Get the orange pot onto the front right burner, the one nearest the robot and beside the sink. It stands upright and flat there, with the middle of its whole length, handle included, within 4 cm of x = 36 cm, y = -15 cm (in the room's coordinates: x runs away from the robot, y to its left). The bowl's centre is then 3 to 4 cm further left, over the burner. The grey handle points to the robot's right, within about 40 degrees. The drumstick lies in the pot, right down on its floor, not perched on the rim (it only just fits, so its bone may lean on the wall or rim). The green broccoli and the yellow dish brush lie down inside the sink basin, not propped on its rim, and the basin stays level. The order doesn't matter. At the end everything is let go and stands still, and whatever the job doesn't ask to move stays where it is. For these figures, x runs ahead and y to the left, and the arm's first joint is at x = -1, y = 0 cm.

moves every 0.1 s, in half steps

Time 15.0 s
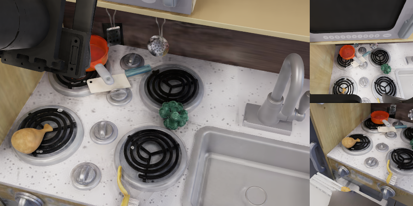C553 R474590340520565573596501472073

R510524486495498496494
R520548473490496493494
R528574460482492491491
R529602450472490490500
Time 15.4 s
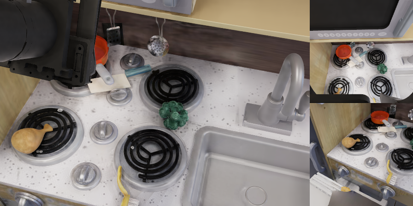C553 R478592337523565573596497472061

R527612451468486489489
R525612451468484489500
R525606451470484487490
R523606450470484487500
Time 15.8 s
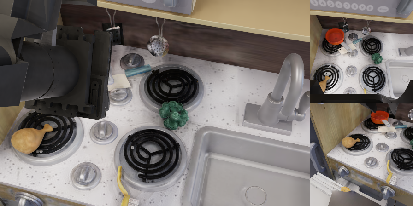C553 R483606331524572565597488477048

R520608452470484489490
R520610452469484493500
R514598458472488496500
R511602462472488496496
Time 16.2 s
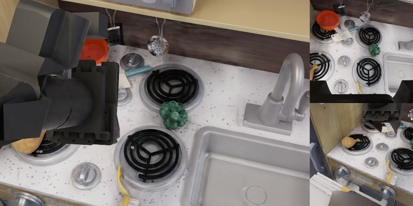C553 R487616327525576560597481483040

R506602464474488497500
R504594464475490499500
R501588467477492500500
R500580473481494501500
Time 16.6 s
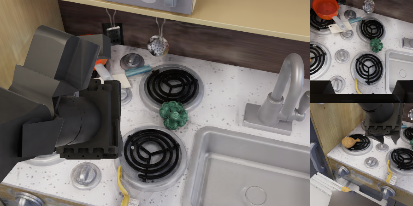C553 R488624326525578558597477488035

R498576472482496503500
R496574470482496503500
R496568472484498504500
R494560471484498504500
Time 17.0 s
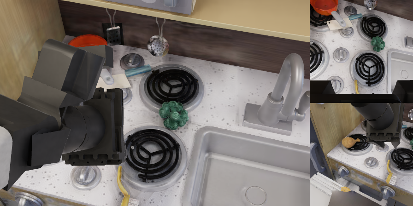C553 R489629326525578557597477489035

R495558474484498504500
R496556478487498502500
R497556480489498503500
R494556477489498503500
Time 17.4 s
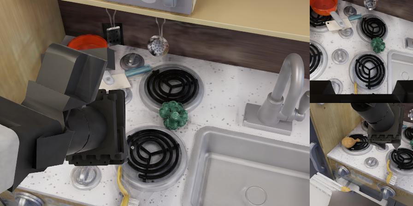C553 R490631328526577558596476489035

R493552473486498504500
R492548471484498504500
R492546471484498504500
R492546471486498504500
R492544471486498504500
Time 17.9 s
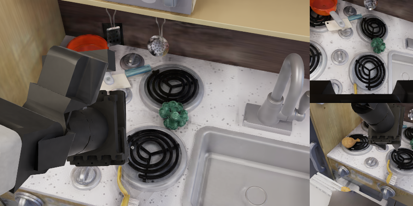C553 R490632328526577558596476489035

R490546470486498504500
R493536475486500504500
R496520484491500502500
R500506494
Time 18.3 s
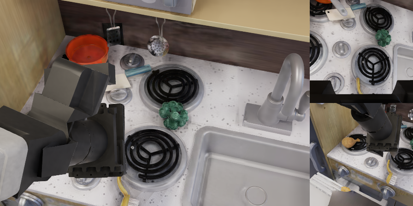C553 R489637325524580554597477491035

R499504496
R499502496
hold
hold
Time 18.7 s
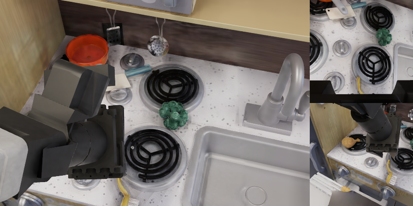C553 R488637325524581554597477491035

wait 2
R503518503498500501500
R507534506495500503500
R508548509493500504500
R505546506492498506500
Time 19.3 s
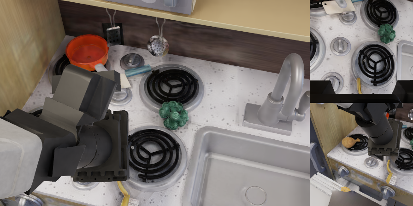C553 R489643325523583551597478492035

R504538507494498505500
R504528509
R502516509
R500514506499498502500
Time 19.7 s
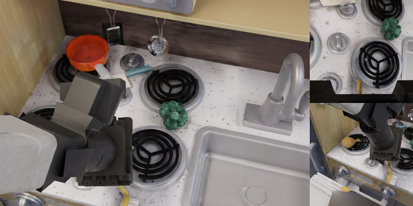C553 R490647325522585548597479492035

R498516506
R500518508499498502500
R500518508499498504500
R500518508
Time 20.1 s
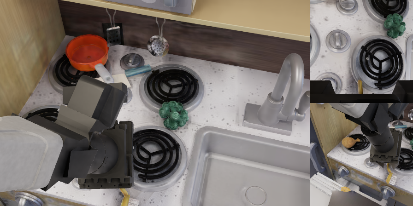C553 R490650325521586547598480493035

R499512510499498502500
R499504510
R499500510
R501498513
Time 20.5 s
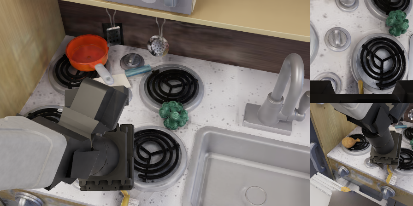C553 R490651325521587545598480493035

R501498513
R501498513
R501496513
R501494511
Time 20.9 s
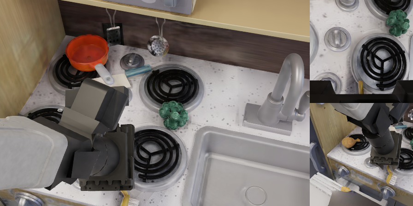C553 R490652325521587545598480493035

R499494510
R500494508
R502494509
R502496507
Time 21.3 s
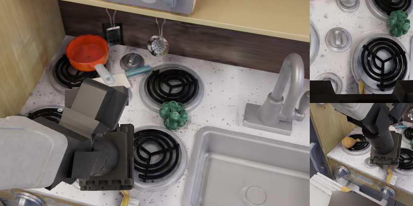C553 R490652325520587546598481494035

R502496507
R503496505
R503496505
R503496505
R501496502
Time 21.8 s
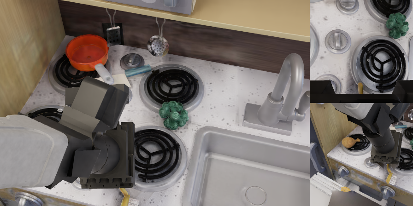C553 R490651326520586547598480493035

hold
hold
hold
R500500500500500500465
R500500500500500500465
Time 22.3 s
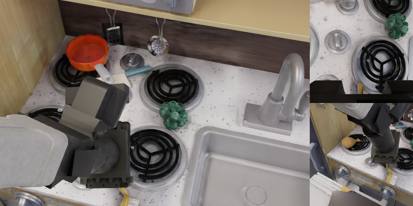C553 R490651326520586547598480493020

R500500500500500500480
R500500500500500500494
R500500500500500500494
R500500500500500500494
R508464509505500497494
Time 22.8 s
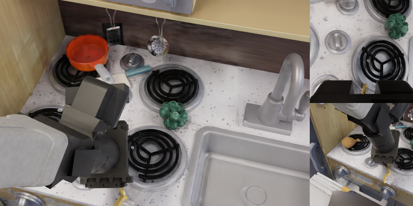C553 R490651326520586546598481494006

R518428518510498495494
R539426524510494495494
R561436526507492496494
R574464517503490497494
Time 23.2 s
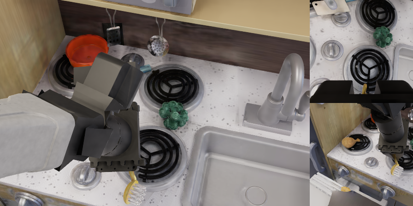C553 R497641329521585549598480494006

R574490511501486498494
R571508508498484501494
R571510508498482501494
R571510512498480499494
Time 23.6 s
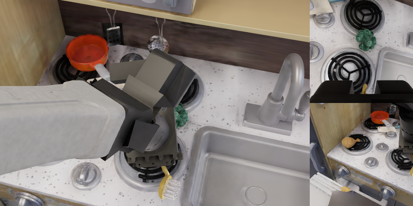C553 R508642330518585549598480498006

R573510515501480498494
R571516514500480500494
R569522512500482500494
R570528510500482500494
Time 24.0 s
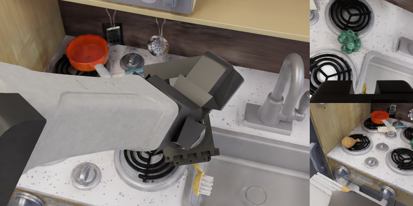C553 R523644333514585551598480506006

R568530509500482500494
R566534509500482500494
R566536511500484500494
R557550506498484499494
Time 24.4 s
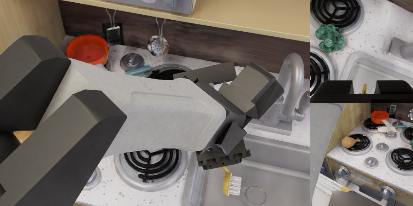C553 R534650335511585552597480513006

R547558503498486501494
R528548498497490503494
R514546496499494504494
R506538495
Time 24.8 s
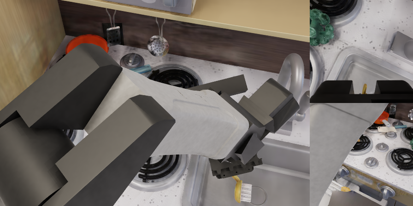C553 R539657336508586551597481517006

R503540497499496502494
R500542492
R497538489
R499534489
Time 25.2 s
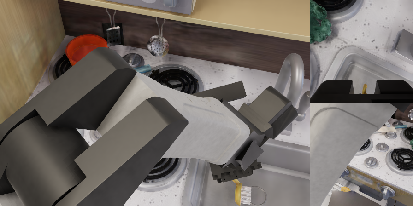C553 R539661336507586551596481519006

R499530489
R495536488
R496538486
R496538486
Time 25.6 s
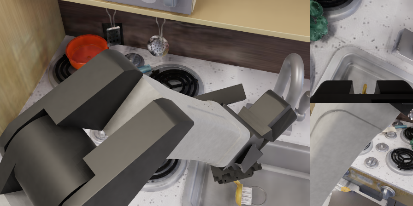C553 R540663337507585552596480519006

R494530486
R494524486
R493520488
R494520486
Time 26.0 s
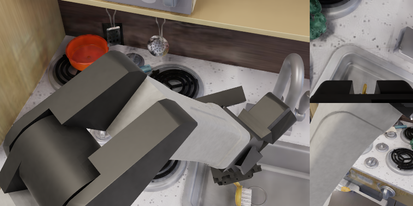C553 R540665337507585552596480519006

R494520486
R491518487
R491516489
R490512491
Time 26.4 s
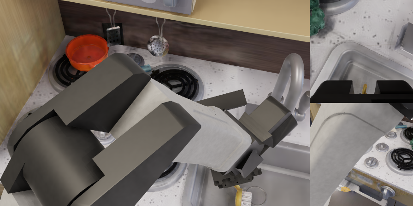C553 R540666336507585552596481519006

R492508493
R495506496
hold
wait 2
R500500500501500498522
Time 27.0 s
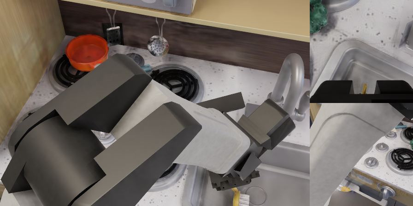C553 R539667335506586551597482519007

R500498500501500498522
R498498499500500500519
R502494501
R512448510506504495500
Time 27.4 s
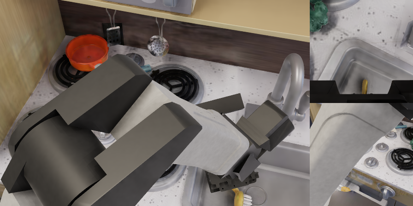C553 R539667335506586551597482519028

R524404519512506493500
R503384524516510496500
R492368535522514496500
R477366545528520498510
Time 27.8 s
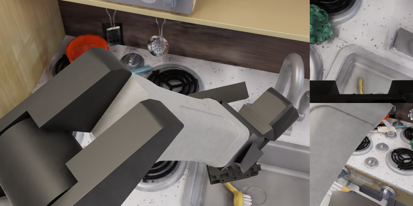C553 R538660335507585552597483515028

R455386539526526505510
R433416543526528512514
R423430544525530514507
R421434544527532516514
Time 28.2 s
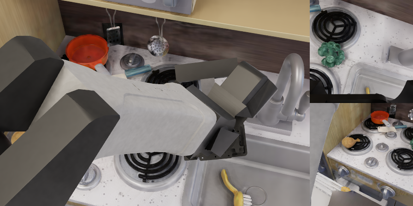C553 R529647341512577562599485500049

R421432542527534516509
R426432541527536514514
R431440536523536515508
R452452523517530513505
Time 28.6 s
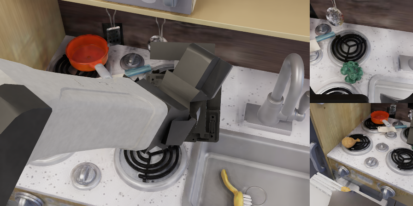C553 R516641348515571569599493486066

R464460523516530511507
R474462524517530507507
R479464523515526504500
R486474519510518503500
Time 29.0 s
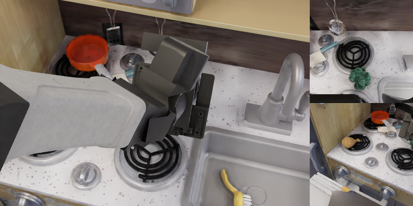C553 R512639351519568571597498476074

R497484512506514502500
R502490509504510499500
R502498509502508499500
R500506508
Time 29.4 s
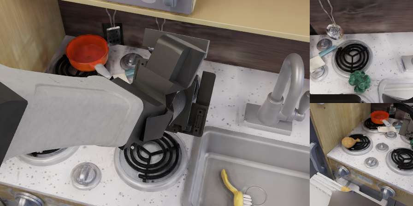C553 R513639353522566572596499472074

R498514506
R496520505497504503500
R495518503
R494510505
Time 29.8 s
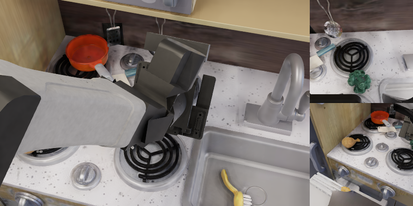C553 R513641353522567571596499471074

R496502505
R496498505
R496498505
R496498505
R496498505
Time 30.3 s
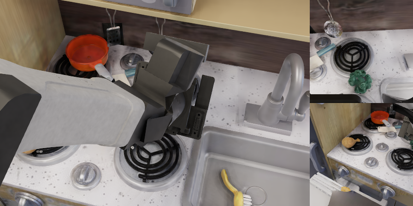C553 R512642353522567571596500471074

hold
hold
hold
hold
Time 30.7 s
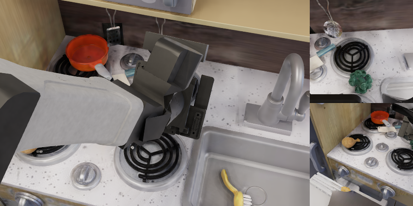C553 R512642353523567570595500469074

hold
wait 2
R504510514504498499500
R507522525507496498500
R503536526506494500500
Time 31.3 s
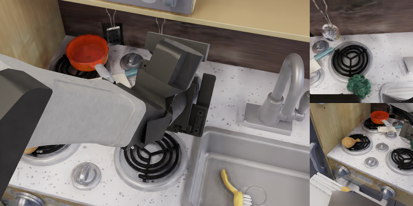C553 R514643356524565572595499470074

R498538522503492503500
R496528522505492504500
R496518522505492504500
R496510520506492502500
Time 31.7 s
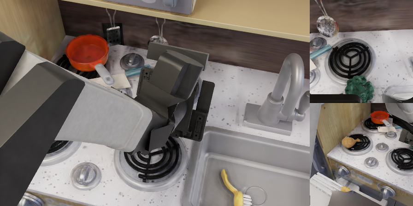C553 R514649358522564573596500471074

R498508520506494502500
R498504520508494500500
R499506518508494500500
R497508518506494502500
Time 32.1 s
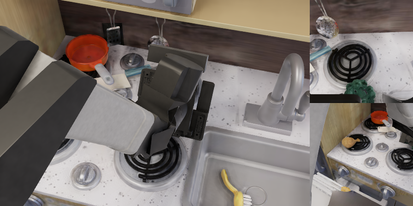C553 R515651360522561576596499472074

R495510511503494503500
R495504509503494503500
R497496510503494503500
R497492510
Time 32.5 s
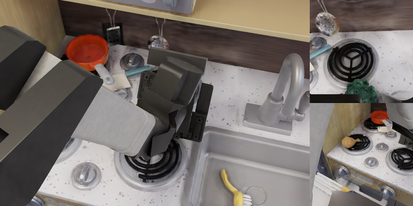C553 R514653360521562576596500473074

R498494508
R500492508
R502494507
R502494507
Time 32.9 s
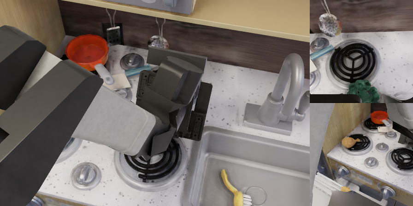C553 R513652361519561577597502475074

R503494505
R504496501
hold
hold
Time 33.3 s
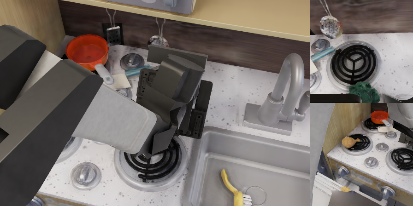C553 R513652362518561577597502475074

hold
R500500500501500498460
R502500501501502498460
R500500500501502498460
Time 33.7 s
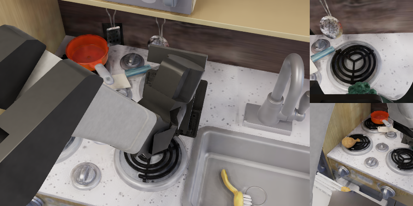C553 R513652362518561577597502475052

R502500499501502498460
R502502499499502498460
R503502497498502499460
R507480477
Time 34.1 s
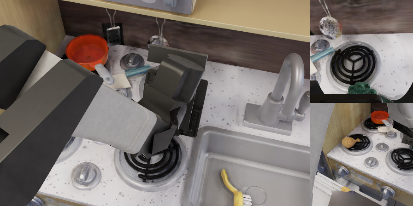C553 R513652362519561577597502475052

R510456457498504499490
R521448442
R538448428
R544480425500500500490
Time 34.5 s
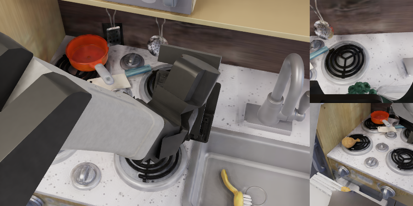C553 R518647356521562576596501472052

R536510425496496505490
R514518446498494506490
R521508456501492502490
R533500459504492501490
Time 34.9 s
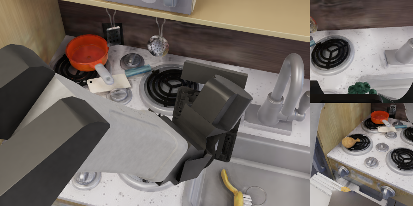C553 R527647346522562575596501471052

R528500468504492501490
R537508467502494501490
R544514469502492501490
R557522469502492501490
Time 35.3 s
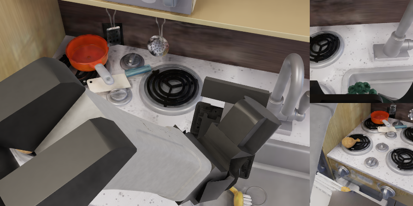C553 R534649339522562576596501471052

R570526468502494501490
R569530476504494501490
R568532482504492499490
R562532487504492499490
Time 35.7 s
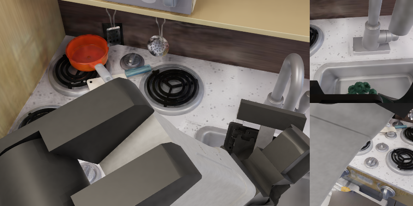C553 R547655334522562576596502471052

R557530491504492499490
R541522495504492501490
R529522500504492501490
R520520504504492501490
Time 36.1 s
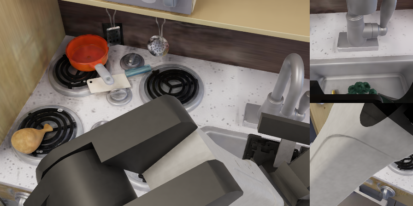C553 R554660333521561576596502473052

R517522505502494501490
R513522504502494501490
R508512500
R504510499
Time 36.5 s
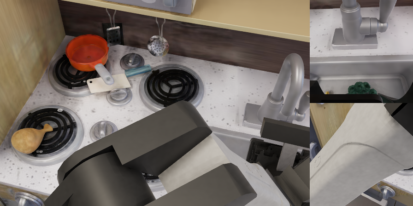C553 R556664334519561576597501474052

R504510499
R504514501
R504516501
R504516501
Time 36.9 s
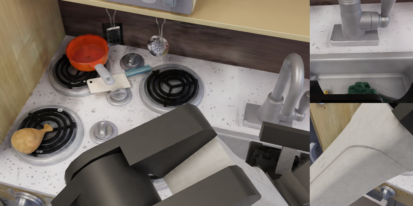C553 R556667334519562576597502475052

R506510502
R506502502
R506498502
R506494502
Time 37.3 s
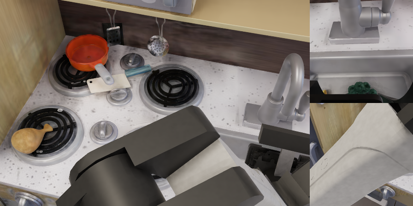C553 R556668334519562576597502475052

R506496502
R506496502
R504498499
hold
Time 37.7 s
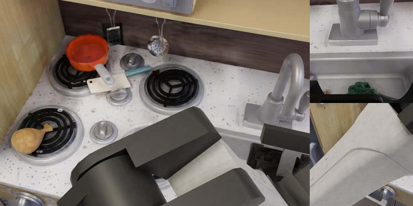C553 R557667334519561577597502475052

hold
hold
hold
hold
hold
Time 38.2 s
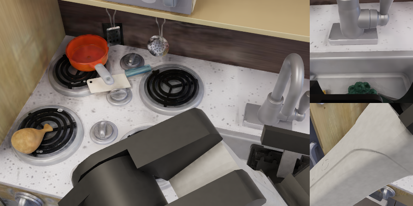C553 R557668334518561577597502475052

R499498502500500500519
R500498500500500500519
R500498500500500500519
hold
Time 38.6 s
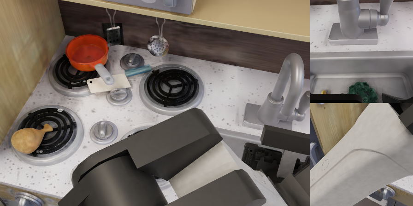C553 R557668334518561577597502475072

R489468495501504504500
R481438488502510507500
R470412483502514513500
R466390482504518514500
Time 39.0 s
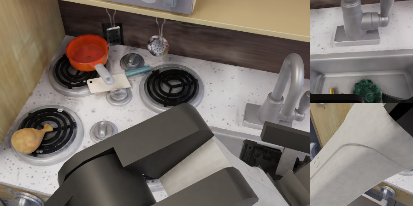C553 R554662333517562577596507473072

R456388494506520516500
R439406503504522522500
R420434510502526530500
R410452516501530534500
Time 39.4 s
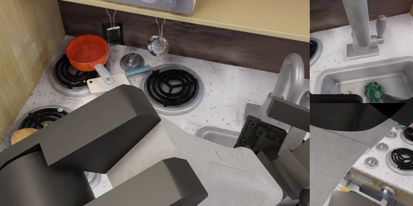C553 R550648333520560577593514465072

R403466526502530536493
R404472529502532538493
R410476530502536536500
R412474531502536536500
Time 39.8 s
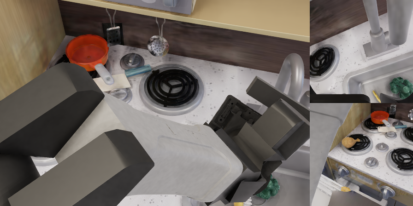C553 R534645340518563576583531454065

R412474531502538536495
R413474529502538536495
R415476527502540536495
R415476527502540536500
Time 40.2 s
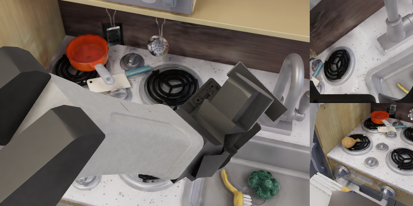C553 R523642346518565574571543445059

R415478527502540536500
R416478526502542538500
R416478526502542538494
R418478524502542538494
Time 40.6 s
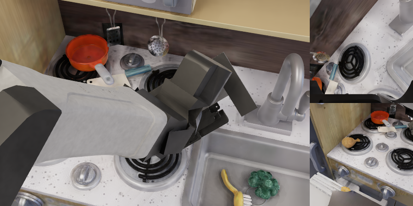C553 R509639354518567572551556435052

R416480524502542538500
R417482522502542538500
R417482522502542538495
R419482520502542538495
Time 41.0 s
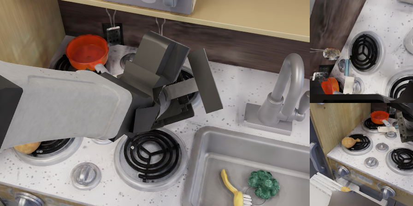C553 R496637361517570570530564429047

R426470526504542537495
R433462531507540533500
R453462524507534525500
R453462526507534525500
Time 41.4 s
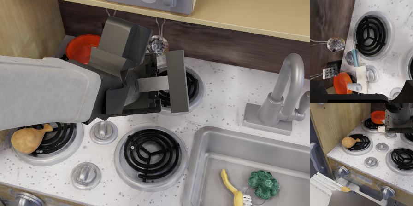C553 R485635366515571568511568427046

R446460528509534527500
R431468536506536531494
R426474539505536533494
R430470542505538533500
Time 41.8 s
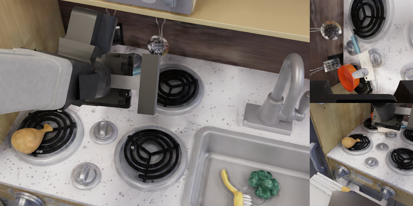C553 R472634372512574566489567427038

R435468544505540533500
R438472542505540533495
R445480540504538528495
R459490528502532523500
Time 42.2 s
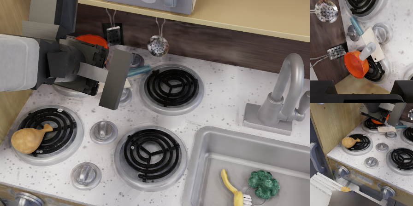C553 R461629379511574566469566432032

R474500526500530521500
R484504527501528517500
R486506527500524515500
R489506518499518510500
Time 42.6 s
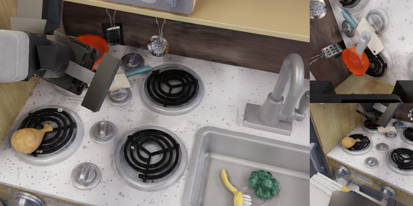C553 R457630383512575565457563435034

R496506513500514506500
R502510509499510504500
R504514507499508502500
R504514507
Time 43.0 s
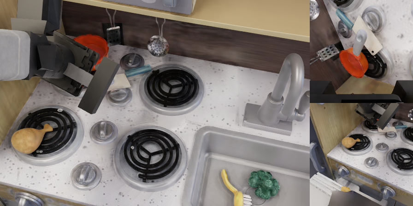C553 R457633384512576565454562436034

R504512507
R504512507
R503510505
R503504503
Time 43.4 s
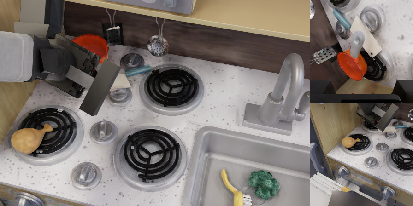C553 R457635385512576564453561436034

R503498503
R501496502
R501496502
R501496502
R501496502
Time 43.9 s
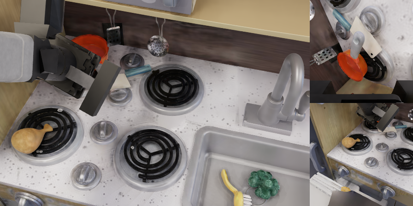C553 R458635385512576564453561437034

R502496501
R502496501
hold
hold
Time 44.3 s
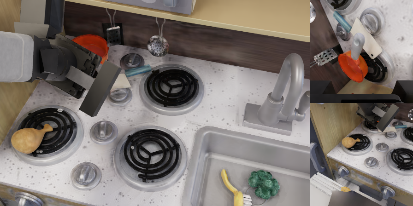C553 R458635385513575564452562438034

R498496501
R498496501
R498496501
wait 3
R501510513502502499500
R503520526506504495500
R505534533506506495500
R505546524501506496500
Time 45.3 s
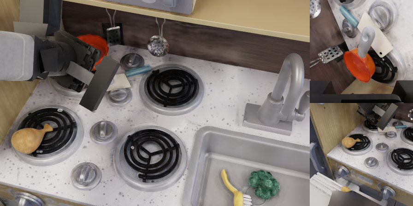C553 R458635390516571568453566442034

R506548516499506498500
R506538514501506496500
R507528512501506496500
R506528508
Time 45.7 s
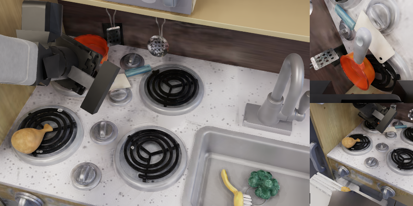C553 R459639393518570569452568444034

R507528506501504498500
R507530506
R507534504
R504534499496502499500
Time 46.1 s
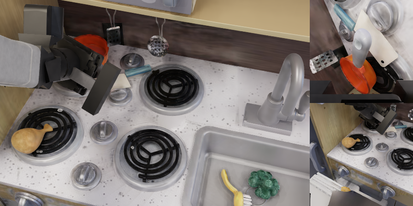C553 R459641395520568570452570446034

R504526499
R503518497
R503518497
R502518494
R501518496
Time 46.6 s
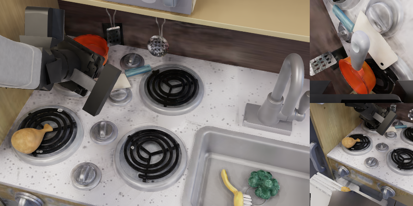C553 R460642395521568570452570447034

R502516494
R501512496
R501508496
R501504496
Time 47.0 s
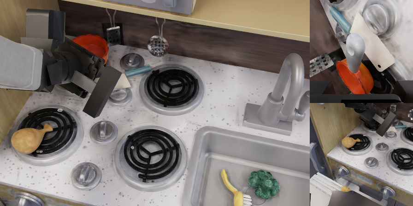C553 R460644395521569570452569446034

R501504496
R501504496
R501504496
R501504498
R501504498
R501504498
R501504498
R501504498
R501504498
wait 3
R501500498500500500466
R501500498500500500466
R499502498500500500480
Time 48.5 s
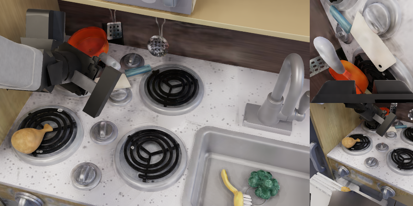C553 R460643395521568570452570447003

R499504496
R500504494
R499504496
R506486473498498501497
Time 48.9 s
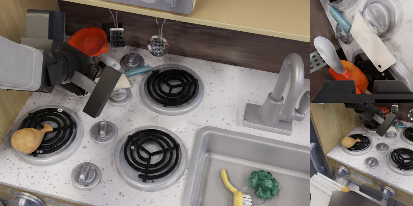C553 R460644395521568570452570447003

R513466449496498501497
R514460429493492502497
R523450428495486503497
R531448436498478506497
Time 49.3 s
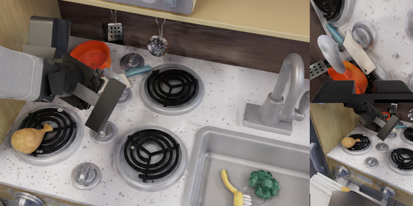C553 R463643383519574564452564440003

R532450439498474506496
R531452444500470506496
R526454445502466507496
R524456445502464507497
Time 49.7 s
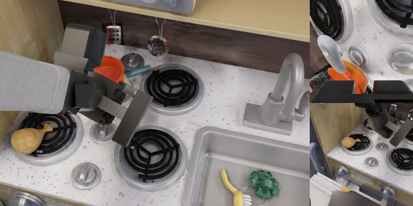C553 R471642371509580559454556431003

R525458443503464505496
R528446452507464504496
R534436460510462501496
R537446459508462502496
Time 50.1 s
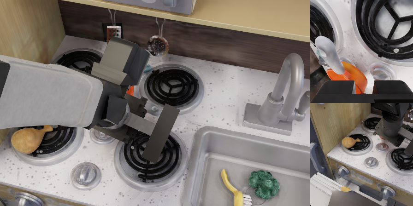C553 R477643359496585553460547422003

R540456462506462502496
R529456486511470497496
R532458489513470498496
R536462477511470499496
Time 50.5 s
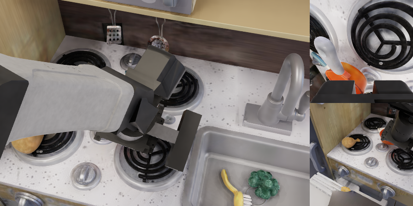C553 R482641351486586549468543415003

R546466463508468502496
R556468458506468500496
R557468462509466498496
R557470462509466496496
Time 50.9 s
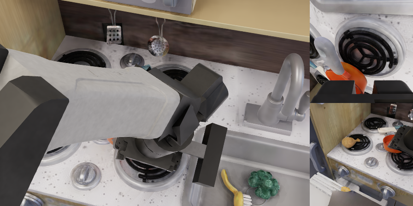C553 R488640340475588541475535410003

R556472464510466495496
R553476467510468495496
R547478480512472493496
R539486486512474493496
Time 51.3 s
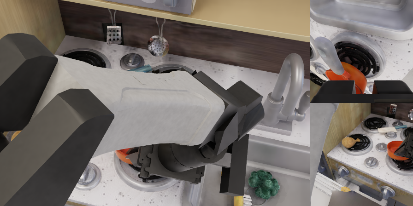C553 R494640332468588535485532406003

R532492490510478495496
R529494494510480495496
R527492501510486495496
R523496507510490493496
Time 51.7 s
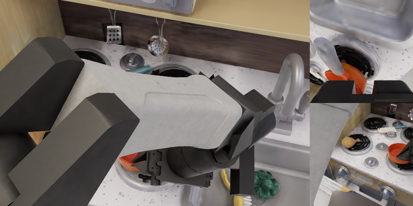C553 R496641329465588533493532406003

R520500510510494495496
R518502509508496494496
R518506511507498496496
R518508511507500496496
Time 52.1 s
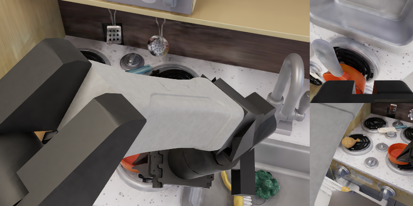C553 R496642329464588532495533406003

R514508510506500495496
R512502508506500495496
R511500505
R511500505
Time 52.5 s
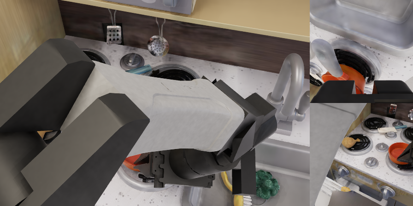C553 R497643329465587533495534406003

R509500505
R509500505
R510500503
R508500500
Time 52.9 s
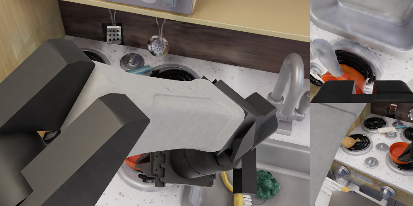C553 R497643330465587534495535406003

R506500500
R504500499
hold
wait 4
R504500501500500500524
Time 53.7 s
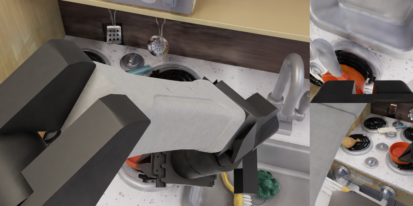C553 R498643330466587535496536407003

R504500501500500500524
R504498501500500500520
R501494504
R503476505504500495500
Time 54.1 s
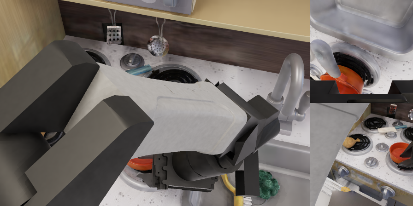C553 R498644329466588534496535406028

R505460504505500491500
R510446501504500485500
R513432498504500478500
R493424504506494479500
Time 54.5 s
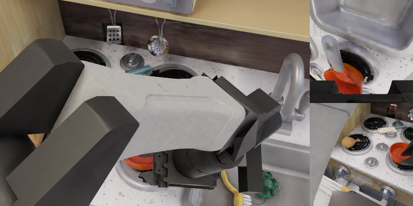C553 R499640329471589534498535406028

R468426510505488483500
R444440515504482487507
R424452520503476488507
R415464519501474488510
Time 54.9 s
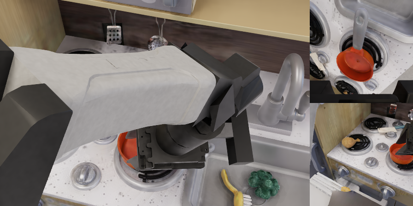C553 R493633332474591533510536407036

R411472512499476489505
R412478510498476491510
R414480510498478491506
R414478510498480491509
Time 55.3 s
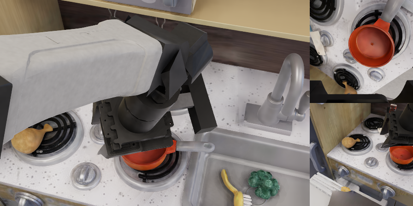C553 R482631335474592529525535410047

R414478510498480491505
R418470516501480490509
R421464521503480488506
R420466518501480488509
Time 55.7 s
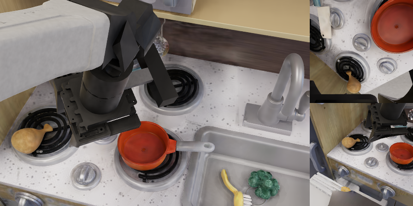C553 R467629339475594523541532414058

R420466517501480490505
R424472520501480490509
R431476522501484490506
R449480519502490494500
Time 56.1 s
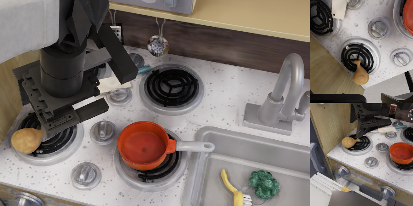C553 R455627341477596519554528421069

R460490517502492494500
R464498517499494496500
R471502514499496496500
R477508508
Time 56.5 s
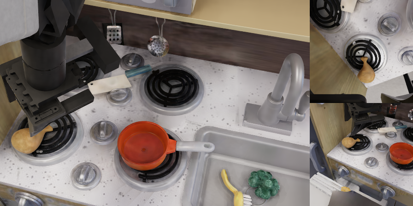C553 R450628343479596517558527423069

R486512504
R490516497498502501500
R487520488493502502500
R487526482491502504500
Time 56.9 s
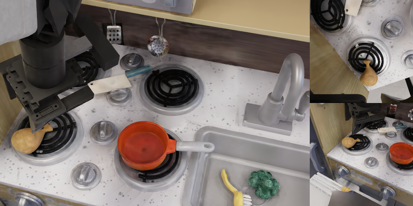C553 R450629345480596520559528424069

R485530481491502504500
R483530479491502504500
R483524479491502504500
R485518479491502504500
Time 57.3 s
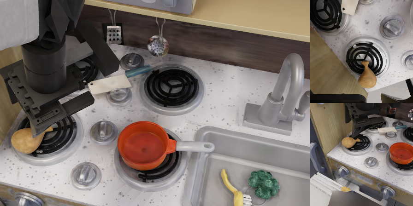C553 R450631345480596519558527423069

R484514483493502502500
R484514483493500502500
R486514483493500502500
R486512483493500504500
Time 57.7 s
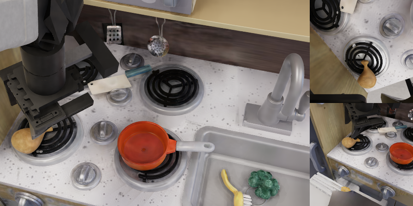C553 R450632344480596518558526423069

R487508486493502502500
R492504491
R493502494
R499500496
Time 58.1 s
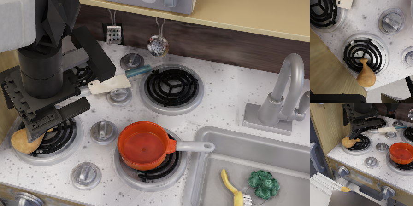C553 R449633343480597516557525422069

hold
hold
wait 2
R496516501497500503500
R493534502493500504500
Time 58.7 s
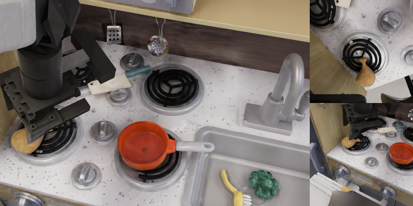C553 R448633342480597516557525422068

R489548501490500507500
R487548502490500507500
R486536504494500507500
R486524506496500505500
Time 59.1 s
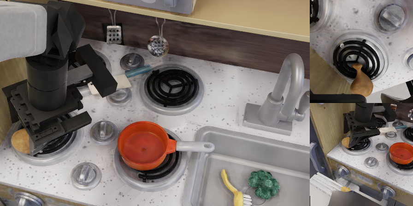C553 R448641342478597508556520420069

R488520507498498506500
R490518505498498506500
R491518508498500506500
R491516508498500506500
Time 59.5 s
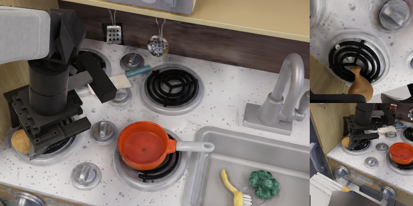C553 R447644341476597505556518419068

R491516508
R493510510
R493504508
R494502507
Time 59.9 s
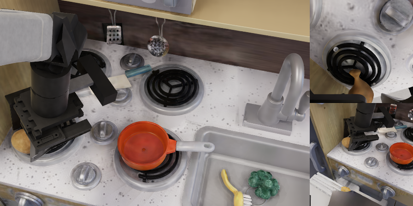C553 R447646341476597504556518419068

R494502507
R494502507
R494502507
R494502505
R495500503
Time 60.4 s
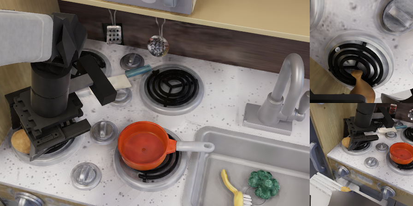C553 R446646342475597505556519419068

hold
hold
hold
hold
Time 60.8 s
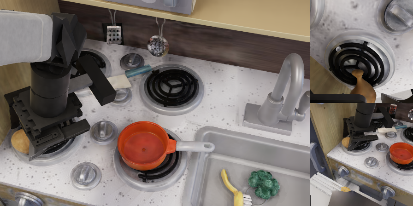C553 R446646342474596505556519419068

R500500500500500500460
R500500500500500500460
R500500500500500500460
R502500501500500500460
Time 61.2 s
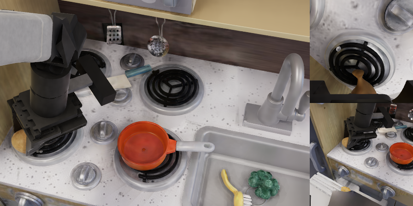C553 R446646342474596505556520419043

R502500501500500500460
R500500500500500500460
hold
R514466508505502497490
R528432518511506497490
R548416520517510492490
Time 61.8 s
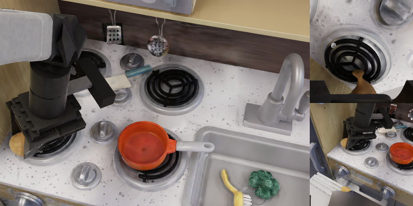C553 R446645340473596502555517418043

R566406530525512486490
R584418520526514482490
R590438505522514481490
R594454498518514480490
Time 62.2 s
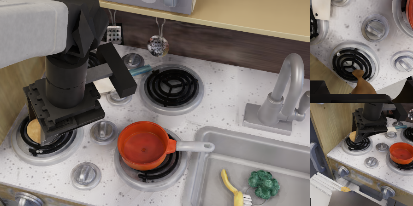C553 R457637342478597512548521415043

R593460494516514480490
R594462492517512478490
R594462492517512478490
R595462490515512477490
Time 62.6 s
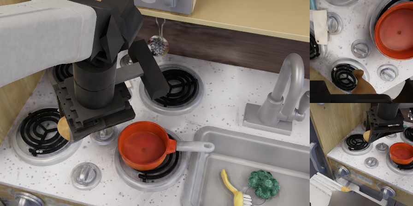C553 R470634341486597519542523412043

R593462489515512477490
R595456496517512476490
R596448505520512475490
R577450508517508478490
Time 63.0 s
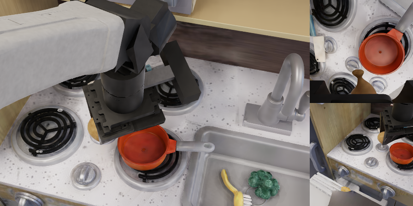C553 R481633340494597524537525410043

R577452508516508480490
R579450508517508478490
R576452510517508478490
R563466506514506481490
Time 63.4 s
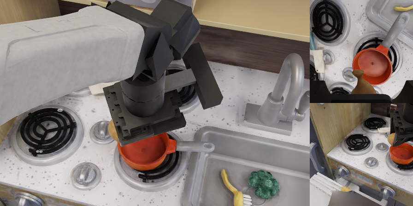C553 R491632340500596528533526409043

R549476504511502484490
R539484501508502486490
R533490495505502489490
R524496495503502490490
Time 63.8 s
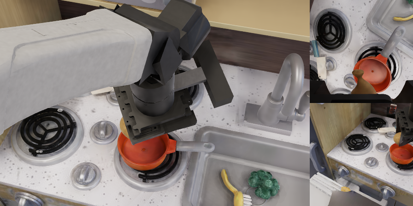C553 R495632341504595532532529410043

R519504491500500492490
R515508490500500494490
R513512489
R513514489
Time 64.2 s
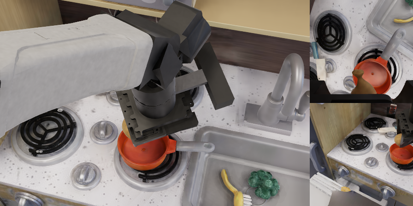C553 R495633341505594533533529410043

R513510489
R512506489
R512504489
R512504489
R512504489
R512504489
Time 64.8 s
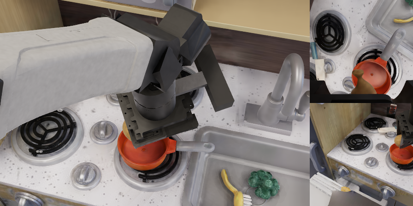C553 R496634341505594533533529410043

R511502491
R508500494
R505498497
hold
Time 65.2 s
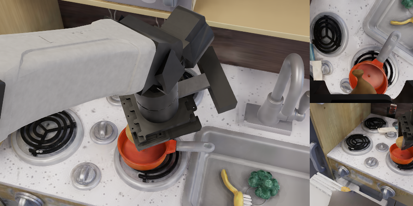C553 R497634340507595532533528410043

hold
hold
R499510502
R499520502497500503490
R496532499494500505490
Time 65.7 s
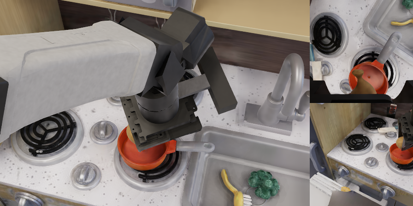C553 R497636340507595531533528410043

R496538499492500506490
R496534501493500504490
R496528501494500505490
R498518501
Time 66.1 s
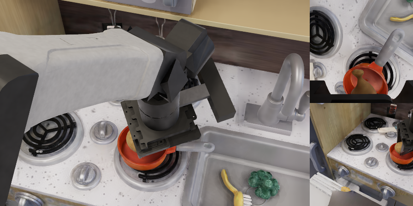C553 R497640340504596528533525409043

R497514503
R498510501498500501516
R496508501498500501516
R496506501498500501515
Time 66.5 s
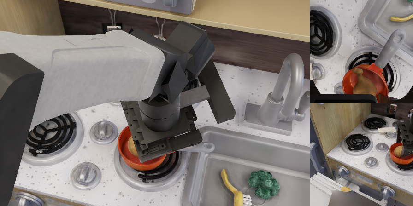C553 R497642340504596528532525409058

R496504501
R497486503502500499500
R499468504505500497500
R499452504510500495500
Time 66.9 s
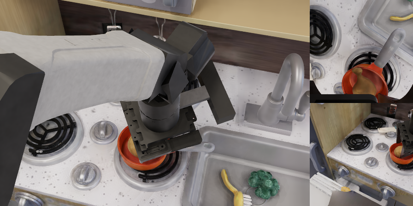C553 R497642340504596528532525409057

R498436506513500491500
R487410509513498491500
R475394507512498493500
R477410508510500493500
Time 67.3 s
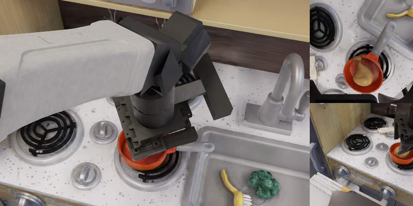C553 R494634337504596527533524409057

R484424518513500491500
R491436516512502493500
R494444513510504495500
R494446513510504495500
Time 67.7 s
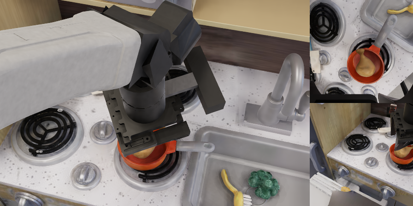C553 R491631336503596526533524409057

R492446512510504493500
R492444512512502493500
R494448513512502493500
R496456513510502495500
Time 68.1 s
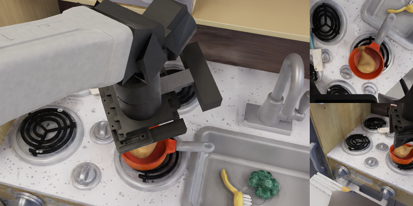C553 R490629336504596527532524409057

R498462514510502495500
R498464514510502495500
R501464513510502495500
R501464513510500495500
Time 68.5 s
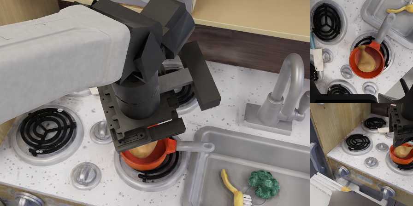C553 R490628336504596527532524408057

R501466513510500495500
R501476511507500496500
R502484509
R503492505
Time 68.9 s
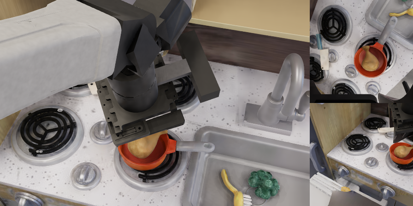C553 R489624337506595531532527409057

R501498502
hold
hold
hold
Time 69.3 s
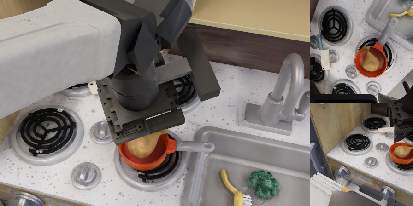C553 R490624337507595531532528409057

hold
hold
hold
hold
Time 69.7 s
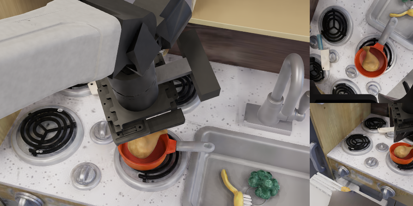C553 R490624337507595531532528409057

hold
hold
hold
hold
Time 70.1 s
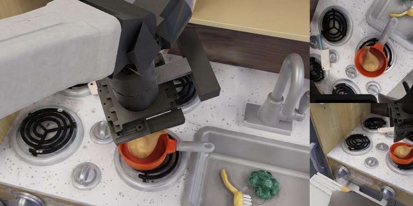C553 R490624337507595531532528409057

done
